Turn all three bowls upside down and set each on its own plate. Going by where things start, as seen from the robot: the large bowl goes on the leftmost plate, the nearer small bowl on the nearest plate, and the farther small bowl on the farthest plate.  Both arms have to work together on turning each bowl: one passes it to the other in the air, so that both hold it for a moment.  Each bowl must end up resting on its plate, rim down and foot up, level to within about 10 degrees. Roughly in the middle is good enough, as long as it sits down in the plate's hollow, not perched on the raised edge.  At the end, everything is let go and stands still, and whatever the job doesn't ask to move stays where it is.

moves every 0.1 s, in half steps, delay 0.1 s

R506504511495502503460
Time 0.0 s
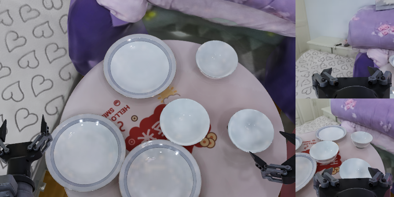C566 R567717321455556569584499555090e608678178 L429720340488531594599496513090e448711177

R512506524492502509460
R525512545487504514465
R535520559482508519484e562512576
R525514543490506512494e560488551
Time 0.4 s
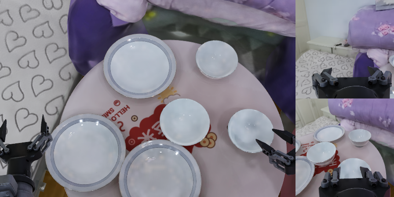C566 R570718327452558566585510552048e612681185 L429720340488531594599496513090e448711177

R523524530488504508500
R519524532487504514500
R522522538487504514500e542490550
R514514523493502507500e545470534
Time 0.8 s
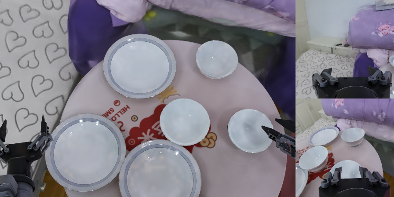C566 R574722335449558563585523548045e621681195 L429720340488531594599496513090e448711177

R512520512493502503500
R507524507493502507500
R508522512493502507500e530474523
R507516509495502507500e539460523
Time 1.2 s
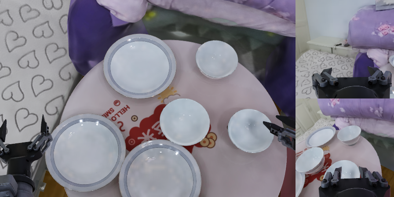C566 R576725338447558561584529546045e626678200 L429720340488531594599496513090e448711177

R506518503495500503500
R506518503495502503500
R503512507495502503500e527468519
R503510507495500503500e536456525
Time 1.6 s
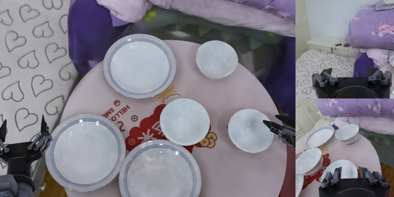C566 R577728340445558560584533544045e631674204 L429720340488531594599496513090e448711177

R506516501496500501500
R506514501
R502504500e516474511
Re516474511
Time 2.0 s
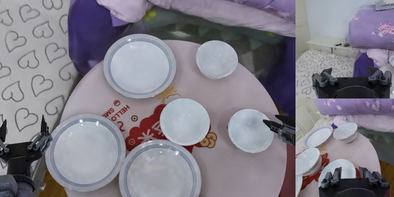C566 R578730341445559560583535543045e635669207 L429720340488531594599496513090e448711177

R501504496
hold
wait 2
R495518503
R493534507
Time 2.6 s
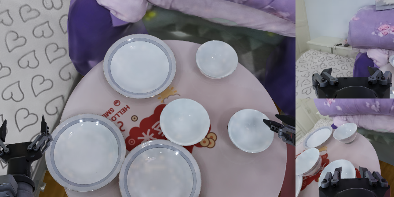C566 R578730341445559559583535543045e637666208 L429720340488531594599496513090e448711177

R495538507e517484529
R499520504e522472526
R498520498496498499500
R498522500
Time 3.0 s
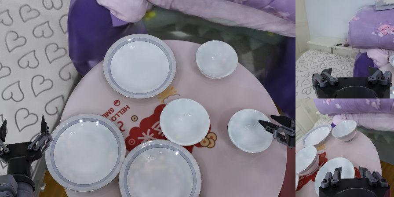C566 R576735342445559559583535543045e639664212 L429720340488531594599496513090e448711177

R497518504
R497514504
R499512504e509488516
R499512504e511486518
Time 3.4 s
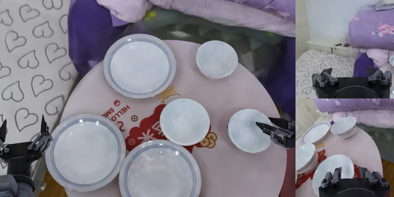C566 R576738342444559559583536543045e640664214 L429720340488531594599496513090e448711177

R500516500
R500516500
R499508504
hold
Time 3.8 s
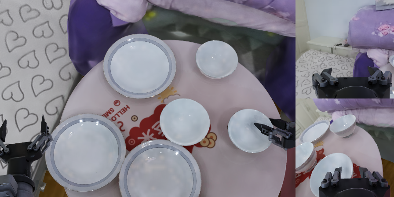C566 R575741342444559558583536543045e641662216 L429720340488531594599496513090e448711177

hold
hold
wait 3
R502500500500500500460
R502500500500500500460
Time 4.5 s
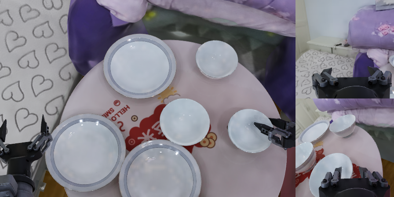C566 R575741343445559558583536543039e641663217 L429720340488531594599496513090e448711177

R500498500500500500467
R500498500500500500487
R500500500500500500494
R500500500500500502494
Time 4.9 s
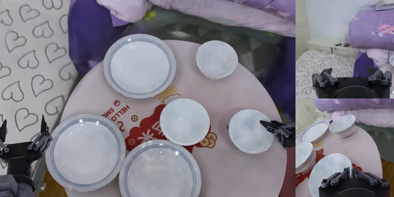C566 R576741343445559559583536543007e641663217 L429720340488531594599496513090e448711177

R500500500500500500494
hold
hold
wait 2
R498480498499500504494 L508494499501504496490
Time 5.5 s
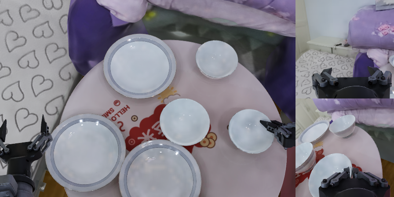C566 R576741343445559559583536543007e641663216 L429720340488531594599496513090e447710177

R496458499501502508494 L514490498501508492490
R484436501501504520494 L521482495502512488493e461488489
R474428500501504529494 L527478495503514484500e453486488
R477438502502502525494e500492490 L525480496504512489500
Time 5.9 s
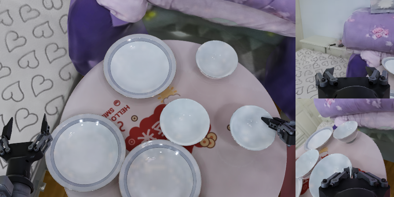C566 R574733343440554559580543541007e641662214 L433718339497531595599488507080e444709176

R469442501498502526494e502490498 L527482497504514489500
R459440501497502528494 L527480495503516484500
R459446501498500524494 L519482495502512486500
R453450502498500526494 L521480495504512489500e468488497
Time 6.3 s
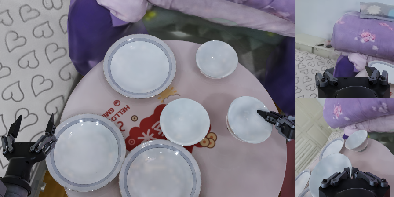C566 R568722343433544560572558538007e640662213 L439714338510528595598478496080e439708175

R443448502495500530494e504498513 L529478497503514484500e462486496
R447458499495500528494e509490518 L525484496502512488500
R447464499494500525494 L527482497502514488500
R438464497489500529494 L529478497503516484500
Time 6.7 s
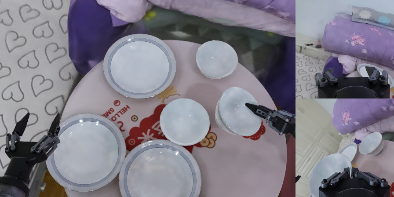C566 R559713344426532559560572535007e641663215 L445709337522524594594469487080e434706175

R443464498494498523494 L518482499504512489500
R441468498492498525494e506502525 L519484497504512487500e467488502
R435468499487498530494e506502534 L527480497503514482500e461486503
R444474496492498523494 L523488498502512488500
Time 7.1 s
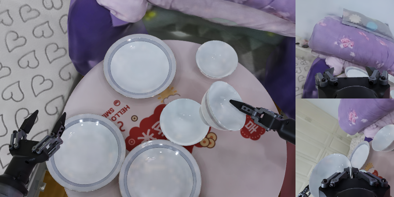C566 R547708343421523557545584529007e641665219 L450704336534518592588459476080e431705175

R443476498490498523494 L527484497502514488500
R433472499485498528494 L531480495503516484500
R446474497490498523494 L520484499502512488500
R446478495488498522494e496516524 L523486498502512486500e468488511
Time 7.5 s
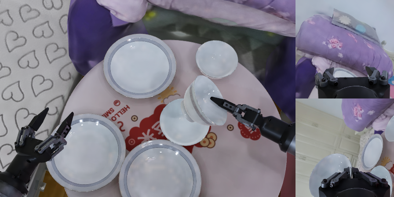C566 R536704343418515555531593521007e640669224 L456700335544513589581451467080e427704177

R436478497483500528494e491524529 L531478495503516482500e461486514
R448480497488498520494 L523490496502514490500
R446480495486498522494 L525486498502514488500
R436478497479500529494 L533478498503516482500
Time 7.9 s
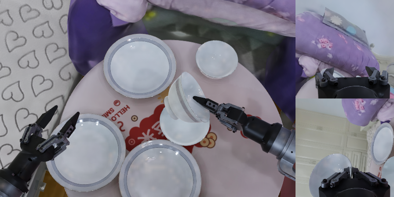C566 R526701343416508553516598511007e638674228 L461696333554506584571444458080e422702179

R450482494486500520494 L522486500502512488500
R450482494486500520494 L523486498502512486500e475490516
R438480497479500527494 L533478496503518480500e470490521
R424478491476500532494 L539478495503520480500
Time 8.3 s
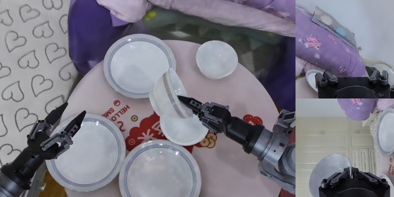C566 R515700342415502553501600497007e633682229 L467691332563497578559437450080e420702182

R430478492475502530494 L537476496503520480500
R456484495485500518494 L522486500502512488500
R462482496489500516494 L518488501502510488500e482494519
R460486495484502520494 L525484496502512486500e480494521
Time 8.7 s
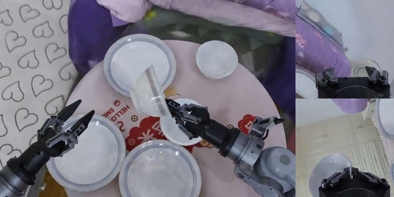C566 R504698341416497554485597483007e625691230 L473687331570487570545432442080e418702188

R459488491482502519494 L525488498502512488500
R474486496490502510494 L514492498501508492500
R478486496492502509494 L510494500501506494500
R478486496492502511494 L513492498501506494500e486494512
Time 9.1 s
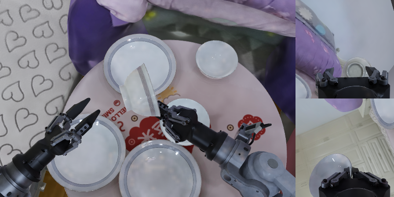C566 R497698340417495556476593473007e620695229 L476684330574481565536430438080e416702191

R479488494492500511494 L514492500501506492500e483492513
R483488495494500509494 L510496500501506494500
R486488498495502507494 L508496499499504496500
R486490498495502507494 L506496499501504496500
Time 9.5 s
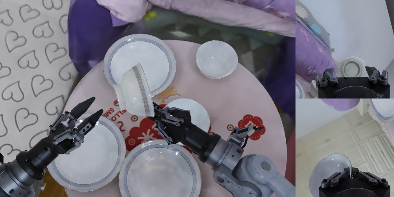C566 R494698339418494557471590468007e617698228 L478682330575477562531429436080e414701193

R486488498495500507494 L508494499501504496500
R486488498495500507494 L508496501501504496500e488494510
R490488498497502508494 L506496499e484492509
R494490499
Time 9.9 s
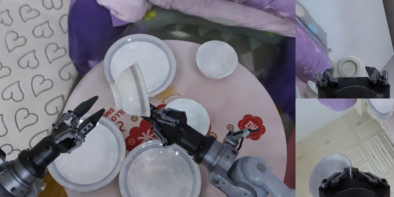C566 R491698338418494557468588465007e615699228 L480681330576475559527429435080e413701195

R498490500
R500492500
R500492500
R500492500
R500492500
R500492500
R500494500
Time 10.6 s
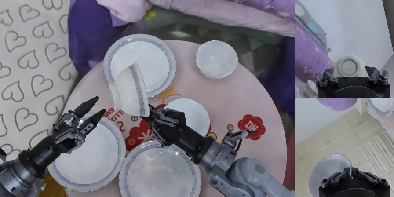C566 R491697338419493558467587464007e615700227 L480681330577475559527429435080e412700195

R500496500
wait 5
L505498505
L509496508500502498500
L511496508
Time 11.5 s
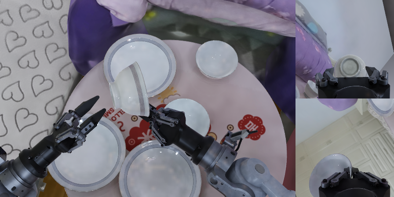C566 R491697338419492558466587465007e615700227 L480681330577475559527429435080e412701195

L511500508
L511500508500502500500e492496513
L511500506e489494514
L509502508
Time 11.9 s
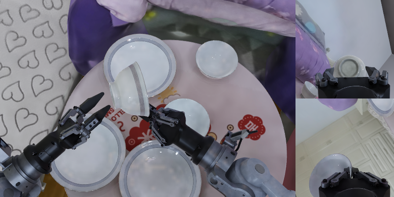C566 R491697338419492558466587465007e615700227 L483680332577474558525429434080e412701198

L513502506498502500500
L511500508
L511500508
L511500508500502500500
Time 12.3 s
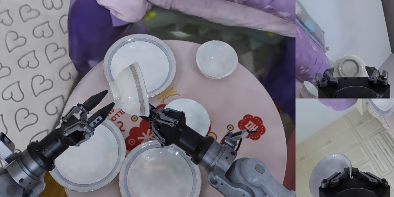C566 R491697338419492558466587465007e615700227 L485680333578474557525429434080e412701200

L511502506e496498513
L506502503
hold
hold
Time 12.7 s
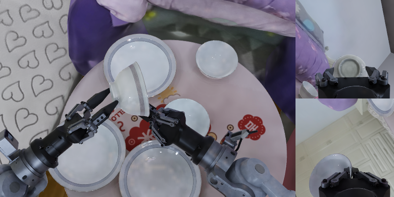C566 R491697338419492558466587465007e615700227 L487679334578474556524429434080e412701202

hold
L500502500498500500460
L500502500498500500460
L500502500500500500460
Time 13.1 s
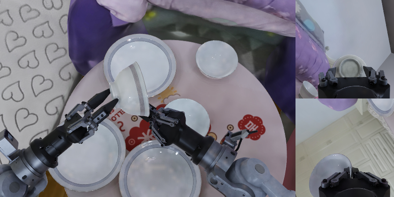C566 R491697338419492558466587465007e615700227 L486680334578474557524429434061e412701202

L500500500500500500460
L500500500500500500460
L500500500500500500460
hold
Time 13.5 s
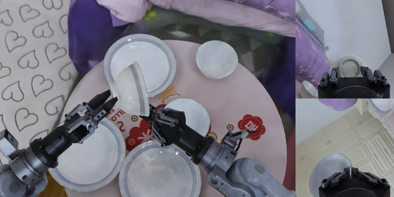C566 R491697338419492558466587465007e615700227 L486680334578474557524428434053e412701202

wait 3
R500500500500500500538
R500500500500500500538
R518504501500500498531
R538506504500500498512
R557512510505504485500 L503502496502502502490
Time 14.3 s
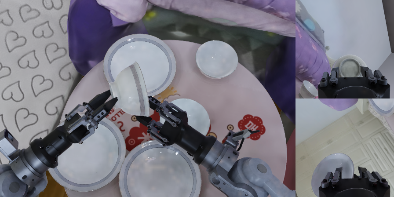C566 R493696338419491558466587465042e616698227 L486680334578474557524428435053e411701202

R566516515509506473500 L505504493503504507490
R562512517509506469500e538462490 L513508486504508515490
R556512518509508469500e532466491 L518510481505512521490
R555512520511508469500 L523512473508514526490e457466517
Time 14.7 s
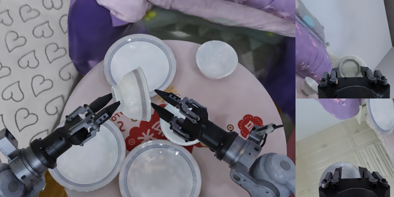C566 R505698341420502561480594471044e624691226 L488682332582480554527431433053e409699202

R553514521510508467500 L527514470509516530490e452460518
R555514524508508467500 L530518467509518532490
R553512523509506469500 L530514467507518532490
R554514528509508469500 L528516468507518532490
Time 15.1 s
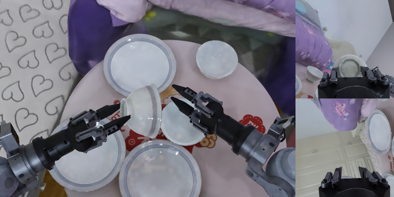C566 R516700346426515565500598478044e631683226 L494688326590497543533441426053e401692206

R554518530508510467500 L527516470509518532490
R551516531506508466500 L527518470509518532490e465460528
R549514533505508468500e514482515 L528518468509518532490e464456530
R551514535507508469500e509486516 L525522470508518534490
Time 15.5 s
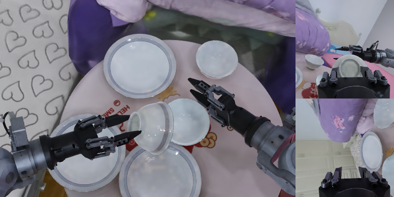C566 R527703352435528570522596482044e636677229 L499693320593517533537453419053e395686211

R550514537507508469500 L525522470507518532490
R550516539506508466500 L525522470507518532490
R550518541506508466500 L525524470509518532490e477460539
R550522541505508468500 L525522472509518530490e476454545
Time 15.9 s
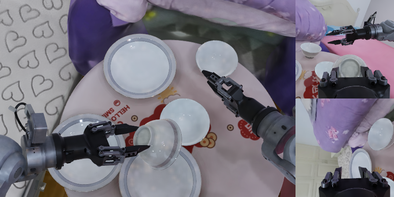C566 R537706359446538575543589485044e638674234 L504700314590538523536466413053e391680218

R550524541503508468500 L521528473509518532490
R549526543501508468500 L523530473506518534490
R549524545503506468500 L525526472507518532490
R547528545504506466500 L525526474509518530490e492452559
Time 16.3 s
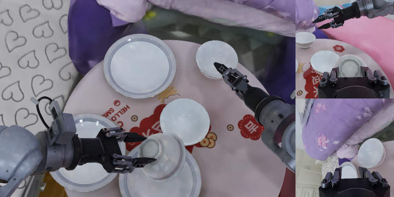C566 R547710367460547579561578485044e639671241 L508708308580557515532479408053e389673227

R547530545502508466500e490510537 L521530475509518532490e481412574
R543532544501506468500e486518536 L514536476506518534490
R541534544501506468500 L512540478506518534490
R538538541499506469500 L511538482507518532490e509388589
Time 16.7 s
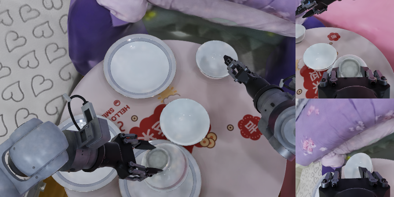C566 R556716376476554581577561483044e638672249 L511715304567573510525490404053e387658241

R527534533500504476500 L505532485505514527490e517398578
R522530526499504482500 L500526490504512523490
R514520515498502489500 L499516494504508513490
R510516512500502490500 L500516498503504509490
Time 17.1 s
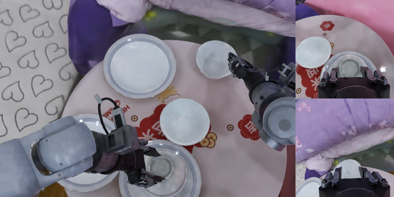C566 R560722381486557581586548481044e634676255 L513721301555584507516497401053e390641256

R510520512500502488500 L500520500503504509490e515458529
R507522509500502490500 L502518498503504509490e519454532
R509516510499502492500 L495516503503502509490
R509516508499500492500 L496514499501502506490
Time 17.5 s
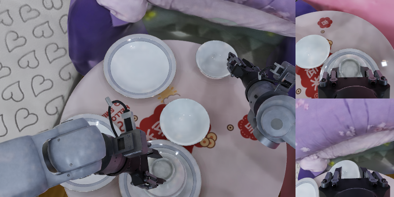C566 R561725383491558581589542480044e632678257 L513725301550586507514500401053e393635261

R509514508501500492500 L498512500501502506490e517464521
R507514505499502494500 L497512504501502506490e520454526
R507514505499502494500 L495512503503504507490
R507510507501502494500 L495510503501502504490
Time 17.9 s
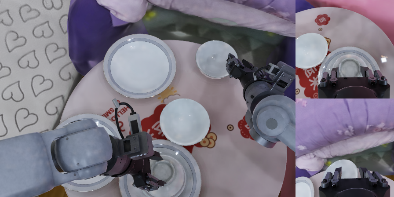C566 R562727384493558581590538480044e631679258 L513727300547588506512500401053e396629265

R508508503 L498504502e510476512
R506504501 L497500504e509476510
R506502501 L495500505
R506502503 L497502504
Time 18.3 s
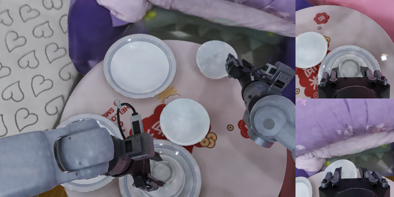C566 R562728385494558581591537480044e630680258 L513728300546589506511501401053e398626266

R506502503
R506502501
R506502501
R506502501
R506502501
R506502501
R506502501
R504502501
hold
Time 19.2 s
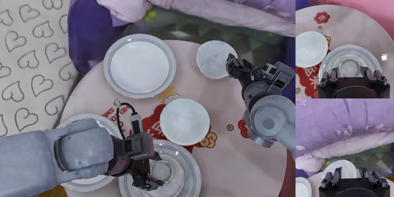C566 R562729385495558581591537480044e630680258 L513728300546589506511501401053e398626266

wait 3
R500504502 L500502500
R500508502 L500506500
R497510504 L500510498e516470513
R497508504 L500508498e520458516
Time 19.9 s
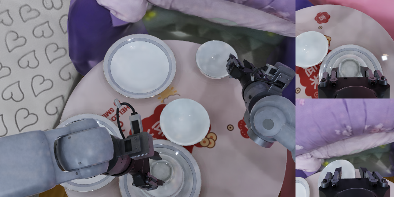C566 R563730385495558581591536479044e630680258 L513729300546588506511501401053e398626267

R497508504 L494508499
R497508504 L496510501
R495510503 L498510498500500502490e518472513
R497506504 L500508498e524462516
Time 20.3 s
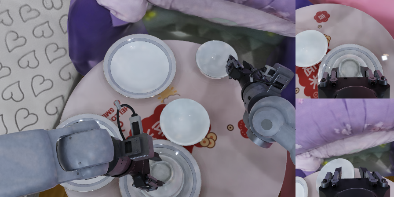C566 R563732385495558581591536479044e630681258 L513731300546589506511501401053e401621269

R497506504 L496508499
R497508504 L496510499
R495510503 L498510500e515480509
R495508503 L498508498e520472512
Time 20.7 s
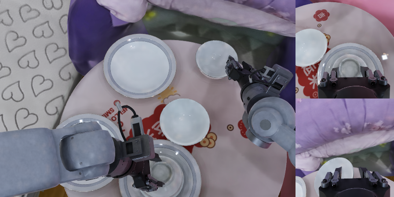C566 R563734386495558581591536479044e629682258 L513732300545589506511501401053e404616271

R495508503 L494508499
R497508506 L496508499
R497510506498500502500 L500510498
R497506504 L500508498e517484509
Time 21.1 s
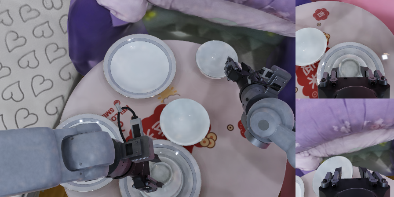C566 R563736386495558581591536479044e628683258 L512733300545589506511501401053e406613272

R496506501 L498510498e518480511
R495510503 L496508501
R495512503 L496510499
R495508503 L500508498
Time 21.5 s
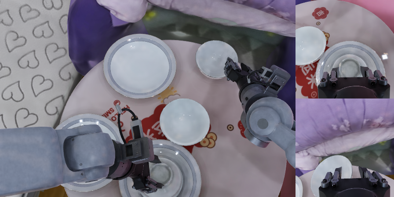C566 R563738387495559581591536479044e628683259 L512735300545589506511501401053e409611274

R495506503 L500508498
R497508504 L500506498e513490506
R497510504 L500506498e513488506
R497508504 L498504500
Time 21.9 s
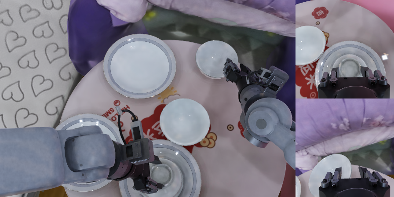C566 R563740387495559581591536479044e627684259 L513736300545589506511501401053e410611274

R495502503 L498504500
R495498503 L500504500
R496498501 L500506500
L500508498
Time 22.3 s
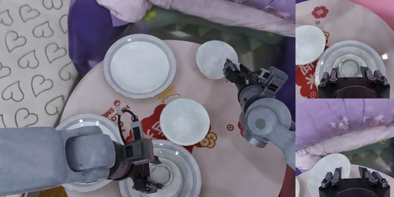C566 R563741388495559581591536479044e627684259 L513736300545589506511501401053e411610275

R500500500 L500500500
hold
hold
hold
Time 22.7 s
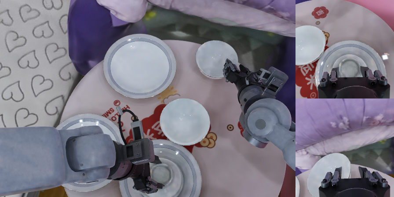C566 R563741387495559581591536479044e627684259 L513736300545589506511501401053e411610275

hold
R500498500500500500460 L500502500500500500528
R500500500500500500460 L500502500500500500528
R500500500500500500468 L500500500500500500524
R500500500500500500488 L500500498500500500507
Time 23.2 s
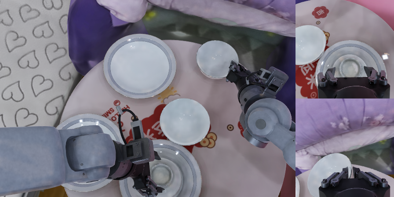C566 R563741388495559581591536479010e627684259 L513737301545589506511501401076e411610275

R500502498498500500494
R500502498498500500494
R500502498500500500494
hold
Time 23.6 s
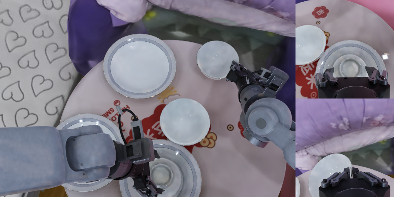C566 R563740388495559581591537479007e627684259 L513737301545589506511501401080e411610275

hold
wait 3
R498484498 L500484500499498496500
R496466497499500504494 L498466500499496492500
R487436496501498520494 L495452505497490479500
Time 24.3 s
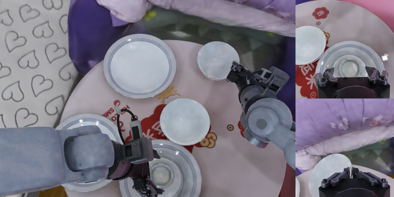C566 R563740387495560580591536478007e628683258 L513735300547588507513501401080e408610273

R479414494504496533494 L493448505495486471500
R472410487504496533494 L483454507495484469500
R465418478504496533494e518488467 L481456505494484466500
R456424472504496535494e513496462 L477460506494482466500e435536428
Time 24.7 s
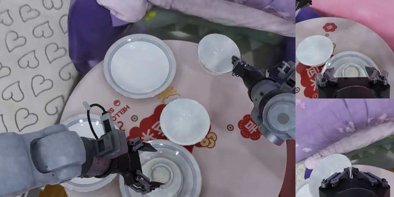C566 R559726384481557580581555480007e633678254 L511723302563577510522495402080e397611262

R453432468502496535494 L474462508493482468500e441540429
R447438465502494535494 L474460510494484466500
R447442465500492535494 L473460514496484467500
R448450463500494535494 L466466519495482469500
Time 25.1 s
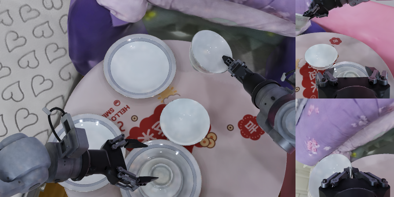C566 R549715376465551579566573483007e635678247 L507713304579559515530484406080e386618249

R446454462501494533494e488524461 L469468515493482468500
R464470475501496520494 L478484510495490481500
R464470475500496522494 L476484512497490481500
R451466467499494530494 L473470518497486473500
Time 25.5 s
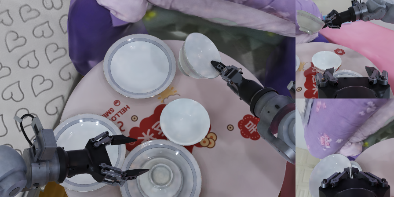C566 R541709370453544577551584484007e634680241 L502707307587544522535475410080e381623239

R462474473498494522494 L474486512495488483500
R462474475498494522494 L476486512497490481500e489526472
R449470469499494530494 L471472515497486471500e489532468
R462478475499496520494 L473488514495488481500
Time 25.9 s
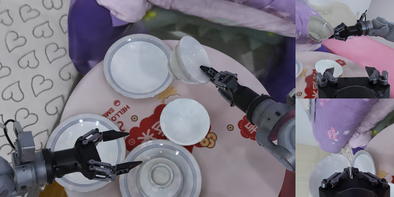C566 R532705364443536574536592483007e632683236 L498700310591529529538466414080e379627234

R462480473499496520494 L475488514497490481500
R447472467497492530494 L470472519497486473500
R460482473496494522494 L474490512495490483500
R463484477499496520494e477526480 L476488512497490481500
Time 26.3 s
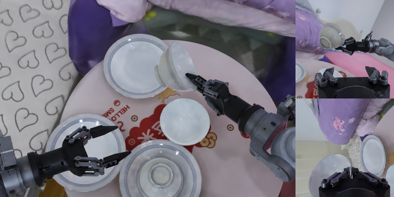C566 R523703357435528570522596482007e628687231 L492696313592515536539457419080e377632230

R449478467497494530494e468534474 L470474519497486471500
R438478459492492535494 L460480522493484468500
R440480461492492535494 L461480524495484469500
R437482463492492533494 L463478528495482469500e500538486
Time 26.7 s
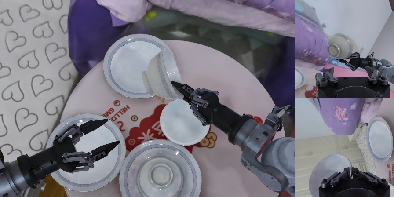C566 R513700350427517566503598478007e623692227 L486690317589497545537447424080e377636228

R439486465492492533494 L465480526493482468500e502538488
R463486481496496522494 L477488516497490481500
R470490487495496517494 L487492516498492486500
R464484484494496521494 L488484524497490479500
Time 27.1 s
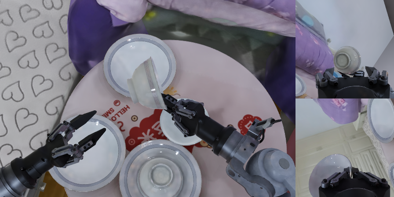C566 R503699344422507562487595473007e617697224 L479685323582483554534438430080e377642226

R460486483496496522494e465524490 L491488519497492481500
R477488492498498514494 L494496511500496490500
R483488495498498510494 L503498509499496492500e504522499
R479486494498498512494 L508498512498494489500e506528501
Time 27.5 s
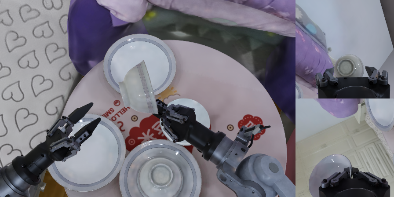C566 R497699341420500560477592469007e613701222 L477683326577475559530433432080e378645228

R479488494498498512494 L510498510498494489500
R482488497498498510494 L511498506499496492500
R486488498500498510494 L510500504499498494500
R486486498500498510494 L510500504499498494500
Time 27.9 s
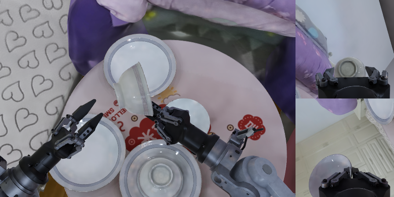C566 R494698339419497559472590466007e610702222 L479682328573471562528430434080e379649228

R488490498499500508494 L507498505499498494500
R488486498499500508494 L508498503499498494500e505524497
R490488500501498506494 L508498503501498494500e505524493
R493490503 L504500501
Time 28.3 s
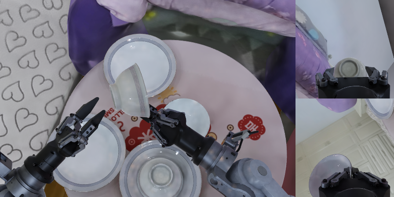C566 R491698338419494558468588465007e608703221 L480682329571469563527429435080e380652229

R497488504
R500488502
R500488502
R500488502
R500488502
R500488502
R500490502
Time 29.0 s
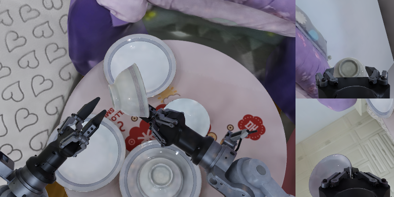C566 R491698338419493558468588465007e608704222 L480682329570468564526429435080e380653228

R500492502
R500494502
R500496500
hold
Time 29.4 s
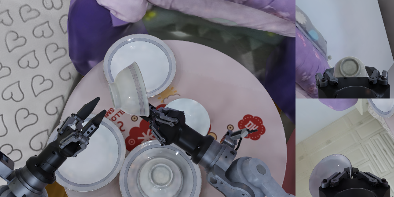C566 R491697339419493558467588465007e608704222 L480682329570468564526429435080e380653228

hold
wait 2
L506498503
L511496506
L509496506
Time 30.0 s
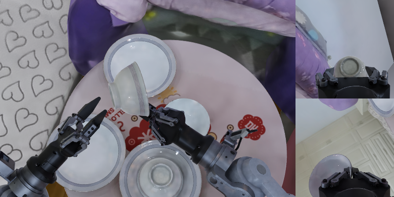C566 R491696339419492558467588466007e608704222 L481682330570468564526429435080e381653229

L509494506
L513494508
L513494506e505516497
L511494506500502498500e505518495
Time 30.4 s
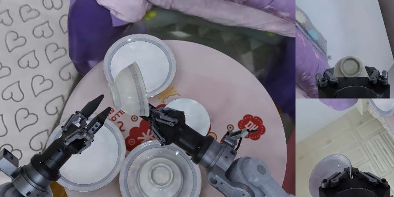C566 R491696339419492558467588465007e608704222 L483681331570468563526429435080e381654230

L509496508
L507498507
L509498508
L509498508
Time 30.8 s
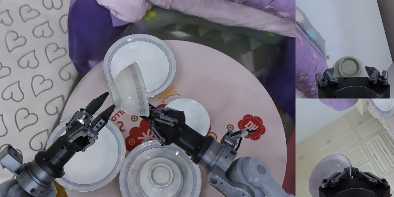C566 R491696339419492558467588465007e608704222 L485680332571467563525429435080e382657230

L509496508e504514499
L505496505e503514496
hold
hold
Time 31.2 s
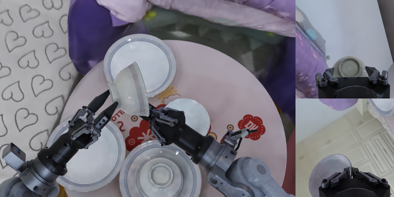C566 R491696339419492558467588465007e608704222 L486680333570467563525429434080e382658230

hold
L500502500500500498460
L500500498500500498460
L498502500500500500460
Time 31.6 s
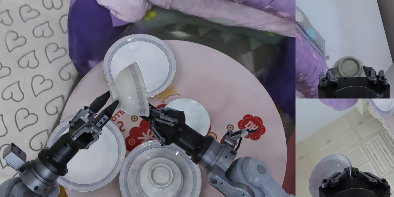C566 R491696339419492558467588465007e608704222 L486680333570466563524429434061e383658230

L498500502500500500460
L498500502500500500460
L498500502500500500460
hold
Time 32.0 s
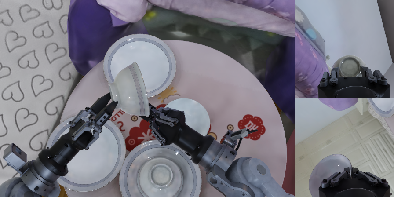C566 R491696339419492558467588465007e608704222 L486680333570466563524429434053e383659230

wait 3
R500500500500500500538
R500500500500500500538
R520504501500500500531
R542508501500500498512
R554514503509500483500 L501500504499500504490
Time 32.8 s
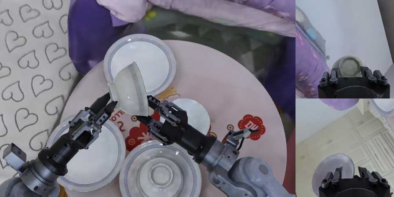C566 R493696339419492558467588466043e610702221 L486680333570467563524428435053e383658230

R557514502517500472500 L504502511497500508490
R553510501522500469500 L508506522495500515490e496492497
R547512500520500467500 L513512531494500521490e496488501
R545512500520500467500 L513512545491498529490
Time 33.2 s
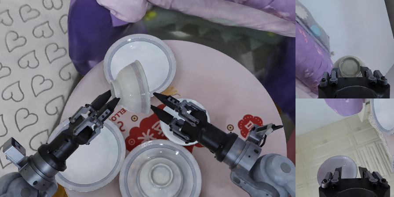C566 R504698339418500557484596477044e619695221 L487683337573475564531428437053e382656230

R544512502520500469500 L516514549490500535490
R544514502518500469500 L518512550492500535490
R544516502516500466500 L518516550490500535490
R546518502516500464500 L522518548490500535490
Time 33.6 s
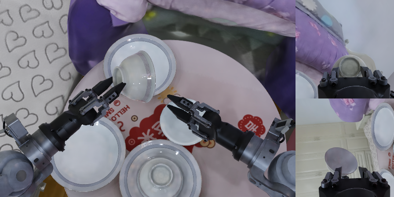C566 R513700340419511558507599491044e626687220 L490689348575500566549433444053e382650235

R544518502516500466500e524466490 L520516550490500535490
R544520502516500466500e520468489 L520520550490500535490e515484543
R542522501514500466500 L515520553492500535490e519486546
R542524501514500464500 L513520553490500535490
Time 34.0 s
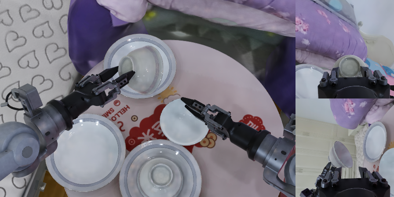C566 R523704340424523560531595503044e632680219 L494696358571525565566444450053e384645243

R540526501514500464500 L515520555490500535490
R538530502512500466500 L513522555492498535490
R536532504510498465500 L514530551490498535490
R534536504510498463500 L512532549490500535490
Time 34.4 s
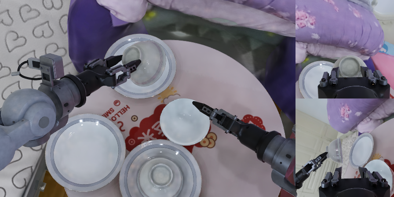C566 R531709341431536563555583512044e636674219 L497703368561548563579458455053e390640256

R532538505512498464500 L512532551490500537490
R524542504510496465500 L508536548490498537490e560488567
R520546503508496465500 L510536546490498535490e566490566
R513542504508496467500 L507540542490498533490
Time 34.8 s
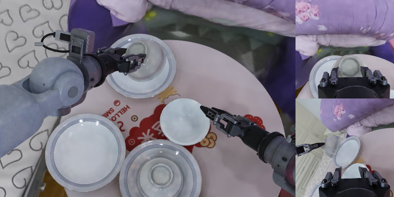C566 R537717342442548566574564519044e639669223 L499712377545568557588477458053e401636269

R506538503507496471500 L506536536493498531490
R502528502506496479500e499508520 L502528525494498523490
R500522502503496484500e495510515 L501524516495498515490e542474529
R500520502502498486500 L496522513498498512490e534472524
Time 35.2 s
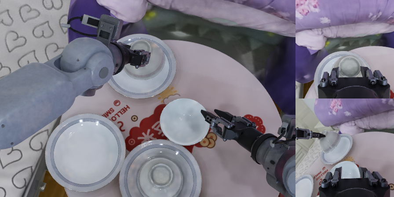C566 R538723343450555567584548524044e640669228 L501720382531579553591491460053e413634279

R501518504502498488500 L494520511498500512490
R502514502502498490500 L495518507499500508490
R504512503501500492500 L497514508499500506490
R502512500499500494500 L499514506499498506490e522484512
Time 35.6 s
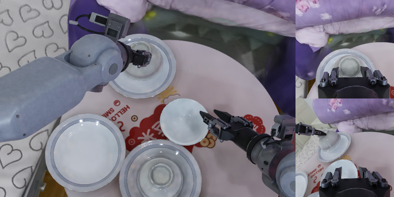C566 R538726344453557567587541526044e640670230 L501724383526582552591496460053e418631283

R500512500501498494500 L499514504499498506490e524480512
R502510502501498492500 L499510506501500508490
R504512503499500492500 L495510507499500506490
R502508502 L499506504
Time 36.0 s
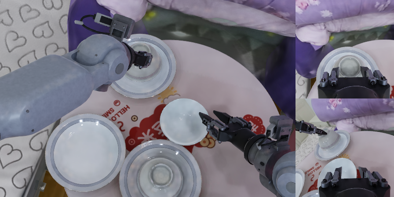C566 R538728344455559567589538526044e639671231 L501727384523583551592499460053e422629284

R500506500 L499502504
R502504500 Le508492503
R504504501 Le506492503
R504504501
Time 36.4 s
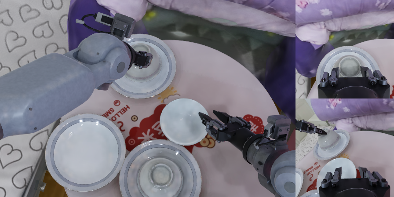C566 R538728344456559567589537527044e639672232 L501728384522584550592499460053e423628285

R504504501
R504504501
R504504501
R502504500
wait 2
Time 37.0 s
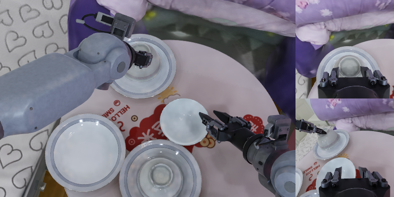C566 R538728344456559567589536526044e639672232 L501728384522584550592499460053e423628285

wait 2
R500504500 L500504500
R500508502 L500508500
R497512504 L500510498
R497508504 L500510498
R498508502 L500510498500500502490
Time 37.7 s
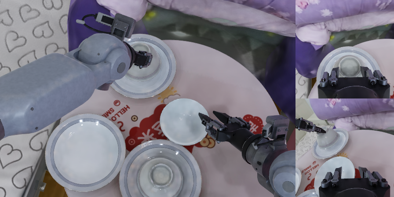C566 R538730344456560567590536527044e639673232 L501728385522583551592500460053e424628285

R497508504 L500512498e508494503
R497510504502500500500 L500514498e508494503
R499506504 L498508498
R498508502 L498506500
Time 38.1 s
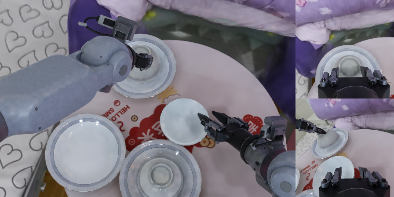C566 R538732345456559567590535527044e638674233 L501730384521584551592501460053e425628286

R497508504 L498508500
R497510504 L498510500
R499506504 L500510498
R497506504 L502510498
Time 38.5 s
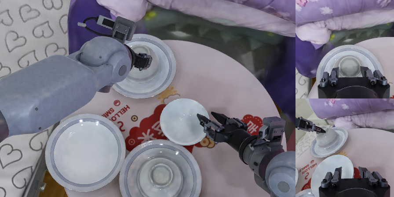C566 R538734345456559567590535527044e637675233 L500731385521583551592501460053e425628286

R497508504 L500512498
R497510504 L500514498
R499508504 L501510496
R497506504 L501510496
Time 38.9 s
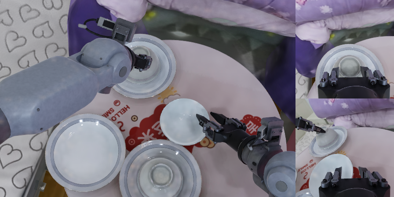C566 R537736346456559567590535527044e637676233 L500733385521583551592501460053e425629286

R497508504 L500510498
R497510504 L501514496
R498508502 L500510498
R497506504 L500508498
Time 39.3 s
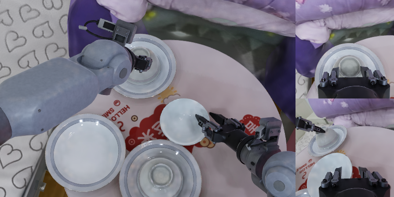C566 R537738346456559568590535527044e636677233 L500734385521583551592501460053e426630286

R497508504502498500500 L500508498
R497510504 L501508496
R500508502 L501508496
L500508498
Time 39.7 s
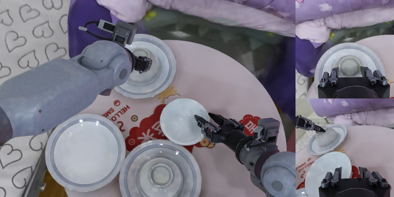C566 R537740347456559567589535528044e636678234 L500735385521583551592501460053e426630286

L500508498
L500510498
L501510496
L501510496
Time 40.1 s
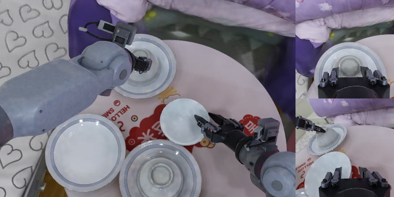C566 R537740347456559568589535528044e635678234 L500735385521583551592501460053e426631287

L501512496
L501514496
L499516494
L500500500500500500490
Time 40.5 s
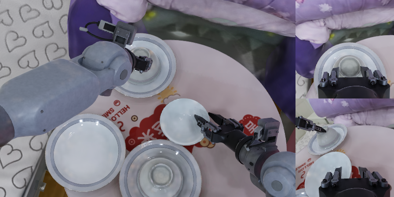C566 R537740347456559568589535528044e635678234 L501736386521583552592501460053e426631287

hold
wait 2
R500500500500500500460 L500502500500500500528
R500500500500500500460 L500502500500500500528
R500500500500500500468 L500502498500500500525
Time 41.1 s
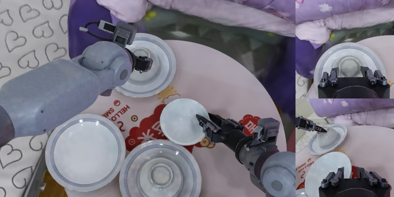C566 R537740347456559568589535528023e635678234 L501736386521583552592501460063e426631287

R500500500500500500488 L500502498500500500508
R500502498500500500494
R500502498500500500494
R500502498500500500494 L500502498
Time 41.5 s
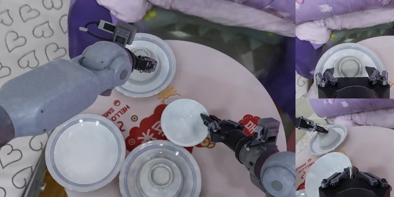C566 R537739347455558568589535528007e636678233 L501735386521583552592501460080e426631286

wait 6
R500484500497500504494 L498486498500500498500
R500466500497502508494 L496468497501500496500
R496446501497504520494 L485446495505502483500
R489434504497504532494 L480436488509502471500
R491432507496504536494 L463442479507500471500
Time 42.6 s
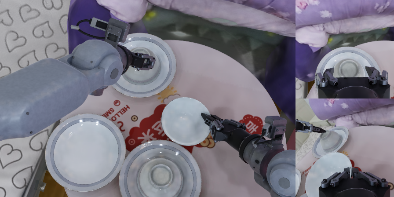C566 R536734346451557566585546525006e637676231 L499728385529579554591494460080e419628283

R493434507494506535494 L471446471507504469500
R489434506494506535494 L469448468509504469500e416512433
R483434505494504535494 L464456463509502471500e421520430
R479436503492502537494e484520477 L471460456507502469500
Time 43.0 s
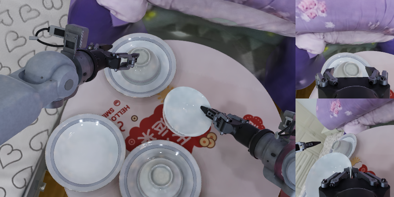C566 R534723346440547565572567518006e637675227 L491716380546567558588478457080e402628270

R475438502492502537494e481526479 L470462452507504469500
R473442503490502535494 L468462452507502469500
R469444503490502535494 L468464450507502469500
R465446504492502535494 L475466447509504469500
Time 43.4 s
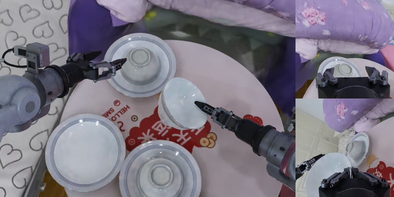C566 R529713345430536562552585510006e634679223 L485706371560552561580461454080e390632256

R459452501490500535495 L473468447509502469500
R456458498488500536494 L475470445507502469500
R454460496488500536494 L477470443507502469500
R450466494486500534495 L479470444507502469500e477532433
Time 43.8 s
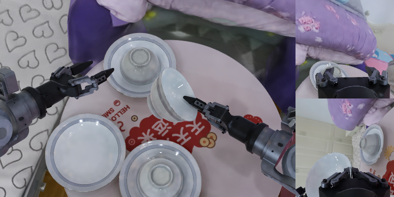C566 R521706345423523560529596501006e629685222 L479698360571532562568448449080e382636242

R448468495486500534495 L480472442507502469500e481532436
R448472495486500534495 L484470440507502469500
R448474495484500534494 L486472439507502469500
R448478493484500534494 L492472438507502469500
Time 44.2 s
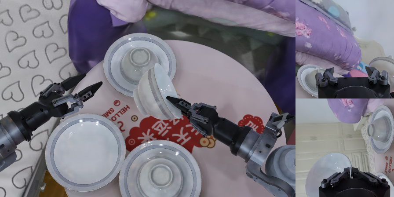C566 R510702343419511558505599489006e622692222 L475691348577511562554438444080e378641230

R451480492484500534495 L494474438507502471500
R470484497490500521495 L498486463505502483500
R474484498491500517495 L503488470503502484500
R472484497488500520495 L508480467505502481500
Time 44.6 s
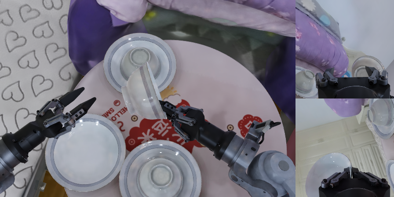C566 R502701341418502557487597478006e615698221 L474686337579495561542432440080e377644224

R470486495490500521495 L508486463505500483500e499522480
R482488499496500513494 L506492477502500488500e501518484
R484486499496500511495 L512494488502502490500
R484484499494500511495 L515492494504500490500
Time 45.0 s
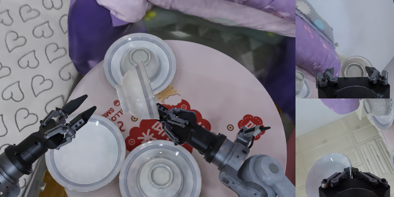C566 R497701339418497557477593471006e611701220 L475683332578485560535430438080e377647221

R484486499494500511495 L517496495502500490500
R488486500496502510495 L513498494502502490500
R490486500499502508495 L513496494501502492500
R492486501499500508495 L511500498501500494500
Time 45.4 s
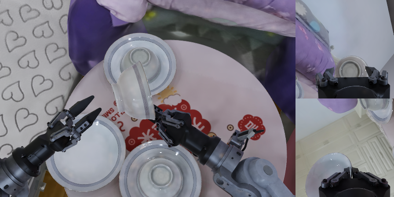C566 R494700339418495558472590467006e608703219 L478682330578479559530429436080e378649223

R492488501497500508495 L511498498503500494500
R492486501497500508495 L513496496501500492500
R494486501499500506495 L504498499
R497486504
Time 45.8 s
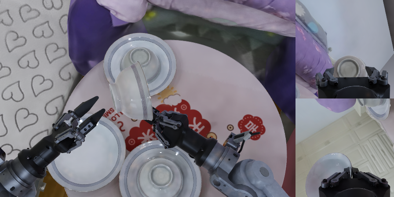C566 R493700338419494558468588465006e607704219 L480682330577475559527428435080e379651225

R499488504
R499488504
R500486502
R500486502
R500486502
R500486502
R500486502
R500486502 L506502503
R500488502 L509504508502502500500
R502492502 L507506507
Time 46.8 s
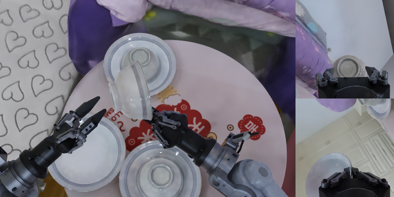C566 R492699338419493558467588465006e606704219 L481681330577474559526428435080e379652225

R502496502 L505506509
L509506508500502500500
L507504507
L507504507
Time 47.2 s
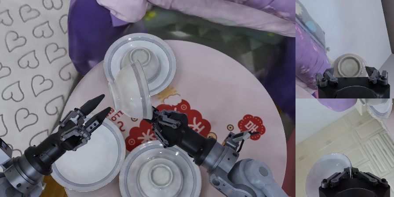C566 R492699338419492558467588465006e606704219 L483682331577474558525429434080e380653228

L509504510
L507502507500502500500
L505502509
L507502509
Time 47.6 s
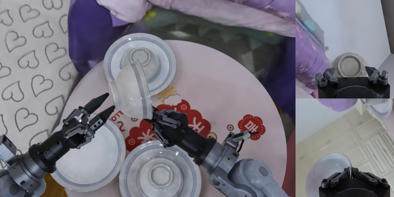C566 R492699338419492558467588465006e606704219 L485682332578473557524429434080e381654229

L507500507
L501500506
L499500504
L499500504
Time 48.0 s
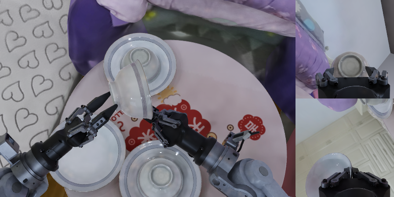C566 R492699338419492558467588465006e606704219 L486682333578473556523429434080e381655230

L497502504
L497500504
L497500504
L497500504
L497502504
L497502504
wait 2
L498500502500500500460
L498500502500500500460
L500500502500500500460
L498502502500500500460
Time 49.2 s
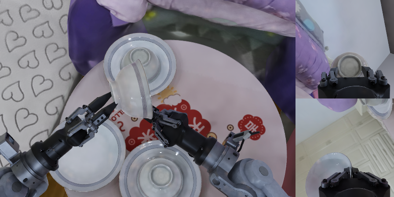C566 R493699338419492558467588465006e606704219 L486682333578473556523429434060e382655231

L498502502500500500460
L498502502500500500460
hold
hold
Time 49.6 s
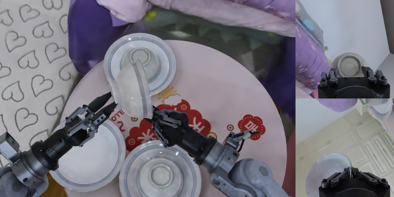C566 R493699339419492558467588465006e606704219 L486682333578473556523429433060e382655231

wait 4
R500498500500500500540
R500498500500500500540
R516504501500500500540
R534512504498502498540 L503496496
R558520506502502488540 L501498496502502502490
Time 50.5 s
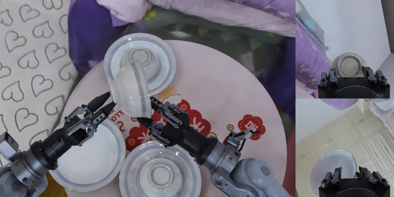C566 R494697338418491557466588466051e608703219 L486683333578473556524429434060e382655231

R570520506505500481533 L499502496501504506490
R574520509508500475517 L491508492503506517490
R568518506511500473506 L483512493504508523490
R566518505511498471500 L477516492505510529490
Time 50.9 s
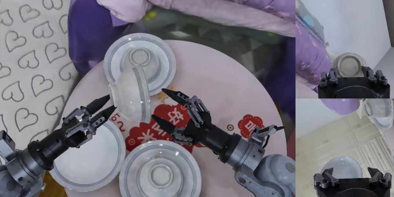C566 R506698338417498556478593471089e618695218 L485684331582479553526431432060e381652230

R566518505509498471500e563438509 L475520492506512536490
R568516508511500471500e563432509 L471520493506514536490
R566516505511500473500 L473520493506514536490
R568518506511500473500 L473522491506512536490
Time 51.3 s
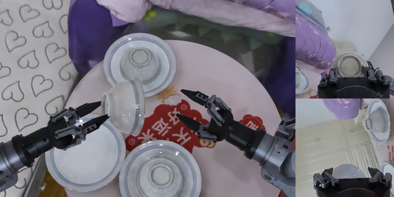C566 R518699339417509554496598479089e629684219 L481690328590499544535441427060e378645227

R568516506511500471500 L473522493506512536490e493478485
R544512505505502483500e535448506 L475522492504514535490
R519510505501502494500e528462515 L476518496506512534490
R508512501 L476518498508512536490
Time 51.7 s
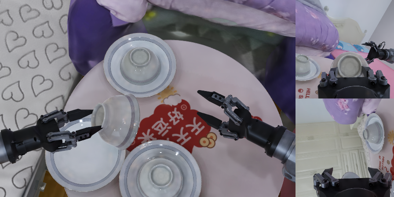C566 R528700339418516554509598485089e636675219 L477697325591522535541453422060e377640226

R510514504 L477522494506514536490
R509512506 L481520493506514534490
R509512506e514480513 L483524493504514533490
R509512506e516476515 L485526491504514535490
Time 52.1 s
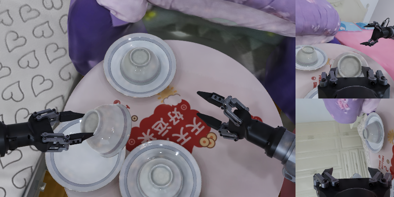C566 R527700339417516554509598485089e637673220 L472704323586544527543467416060e377635226

R510514504 L487524494506514536490
R509512506 L489524494506514534490
R509512506 L491526494506516534490e504492515
R509512506e509486510 L491528494506516536490e505494519
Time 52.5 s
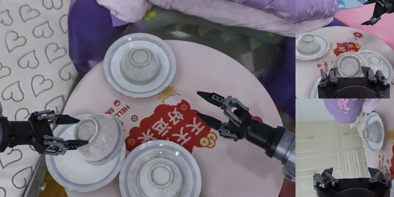C566 R527700339417516554509598485089e639670222 L469711321574565521541481411060e377631229

R509512508e510482512 L494526497506514534490
R509512506 L496526497506514534490
R511512506 L496528497505514531490
R511512506 L500516498503510521490
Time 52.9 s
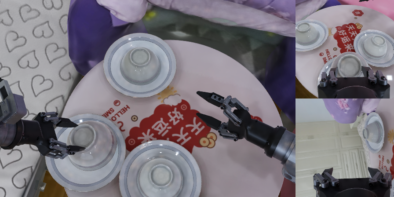C566 R527700339417516554509598485089e640668224 L466719319557581516535494407060e379629233

R509510506 L500512500502506513490
R509510506 L498516502502504511490
R511510506e509486510 L500516500502504511490
R509510506e509484510 L500512500503504509490
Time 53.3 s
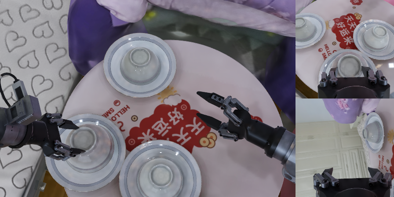C566 R527700339417516554509598485089e640668224 L465723319549586515532498405060e380627237

R507512505 L500510502503504507490
R507512505 L500510502501504506490e507484515
R509510506 L500510502501504506490e507480517
R509508508 L497508504503502507490
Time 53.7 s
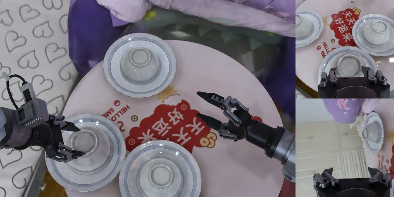C566 R527700339417516554509598485089e641666225 L466726318546588514529500404060e381626239

R509510508 L495506503
R509510508
R511510508
R511510508
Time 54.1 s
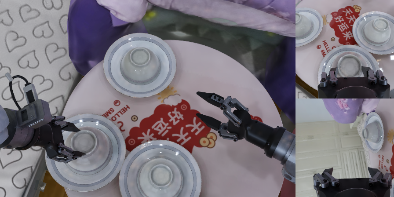C566 R527700339417516554509598485089e641666225 L465727319544589515529501404060e381625240

R511510506
R511510506
R509510506
R509510508
R509510508
R509510506
R509510506
R509510506
R509510508
R509510508
R507508505
R507506505
R507506505
R507506505
R508508503
R508508503
R504506503
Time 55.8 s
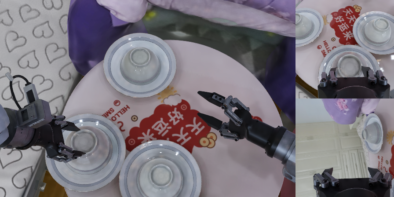C566 R528701339418517555510598485089e641666225 L465727319544589515529502404060e381625241

R504504503
R504504503
R504504503
R504504503
R504504503 L500506500
R504504503 L500512500
L500512498
L498514498
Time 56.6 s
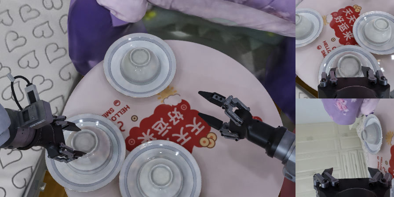C566 R528701339418517555510598484089e641666225 L465728319544589515528502404060e381625241

L498516500498500502490e506494511
L496514499e506490513
L496510501
L495512503
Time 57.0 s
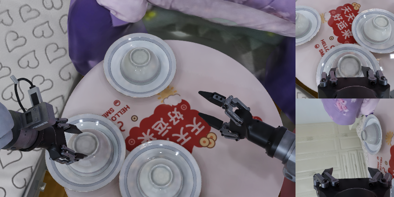C566 R529701339418517555510598484089e641666225 L465730318543589514528501404060e382625243

L498512500
L498516498
L498516500
L498514500
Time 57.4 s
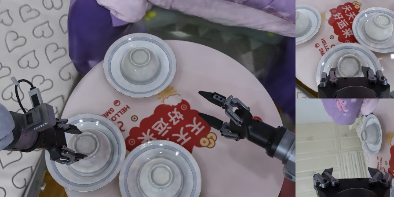C566 R529701339418517555510598484089e641666225 L465732319543589514528502404060e382625243

L496510499e505492509
L496510499e505490509
L500500500
L500500500
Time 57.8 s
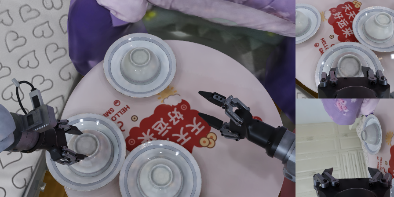C566 R529701339418517555510598484089e641666225 L466733319543589514528502404060e383624244

hold
hold
hold
L498502500500500500531
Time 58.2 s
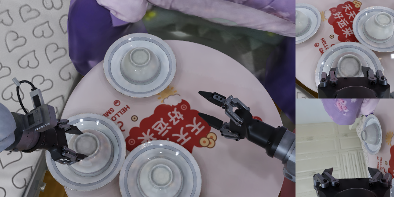C566 R529701339418517555510598484089e641666225 L466733319543589514528502404060e383624244

L500500500500500500531
L498500500500500500527
L498500500500500500509
L496478497
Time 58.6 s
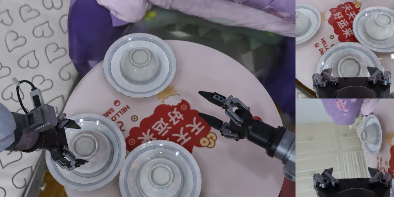C566 R529701339418517555510598484089e641666225 L466733319543589514528502404089e383623244

L494458497
L489422496
L481396493
L470384495
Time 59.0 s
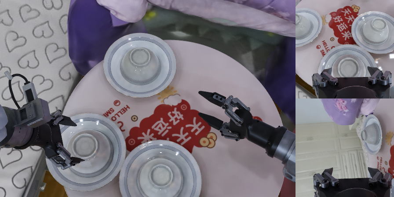C566 R529701339418517555510598484089e641666225 L464722318543589513528501404090e382619240

L463388492
L476436496
L491480503
L499504496
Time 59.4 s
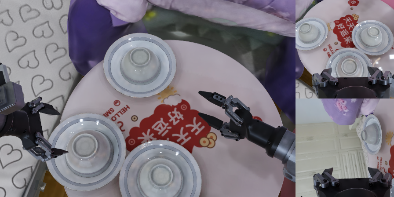C566 R529701339418517555510598484089e641666225 L459705317543589515528502404090e380613232

L498504498
L498504498
L498504498
L498502498
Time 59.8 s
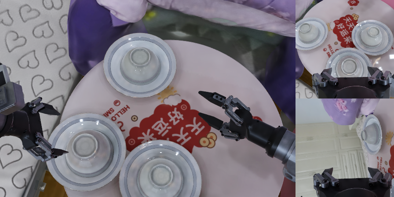C566 R529701339418517555510598484089e641666225 L459705317543589515528502404090e380613232

L498502498
hold
hold
hold
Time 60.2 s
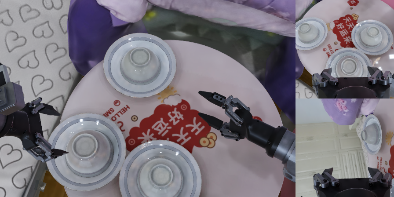C566 R529701339418517555510598484089e641666225 L459705317543589514528502404090e380613232

hold
hold
hold
hold
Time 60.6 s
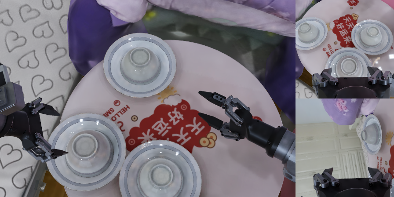C566 R529701339418517555510598484089e641666225 L459705317543589514528502404090e380613232

done
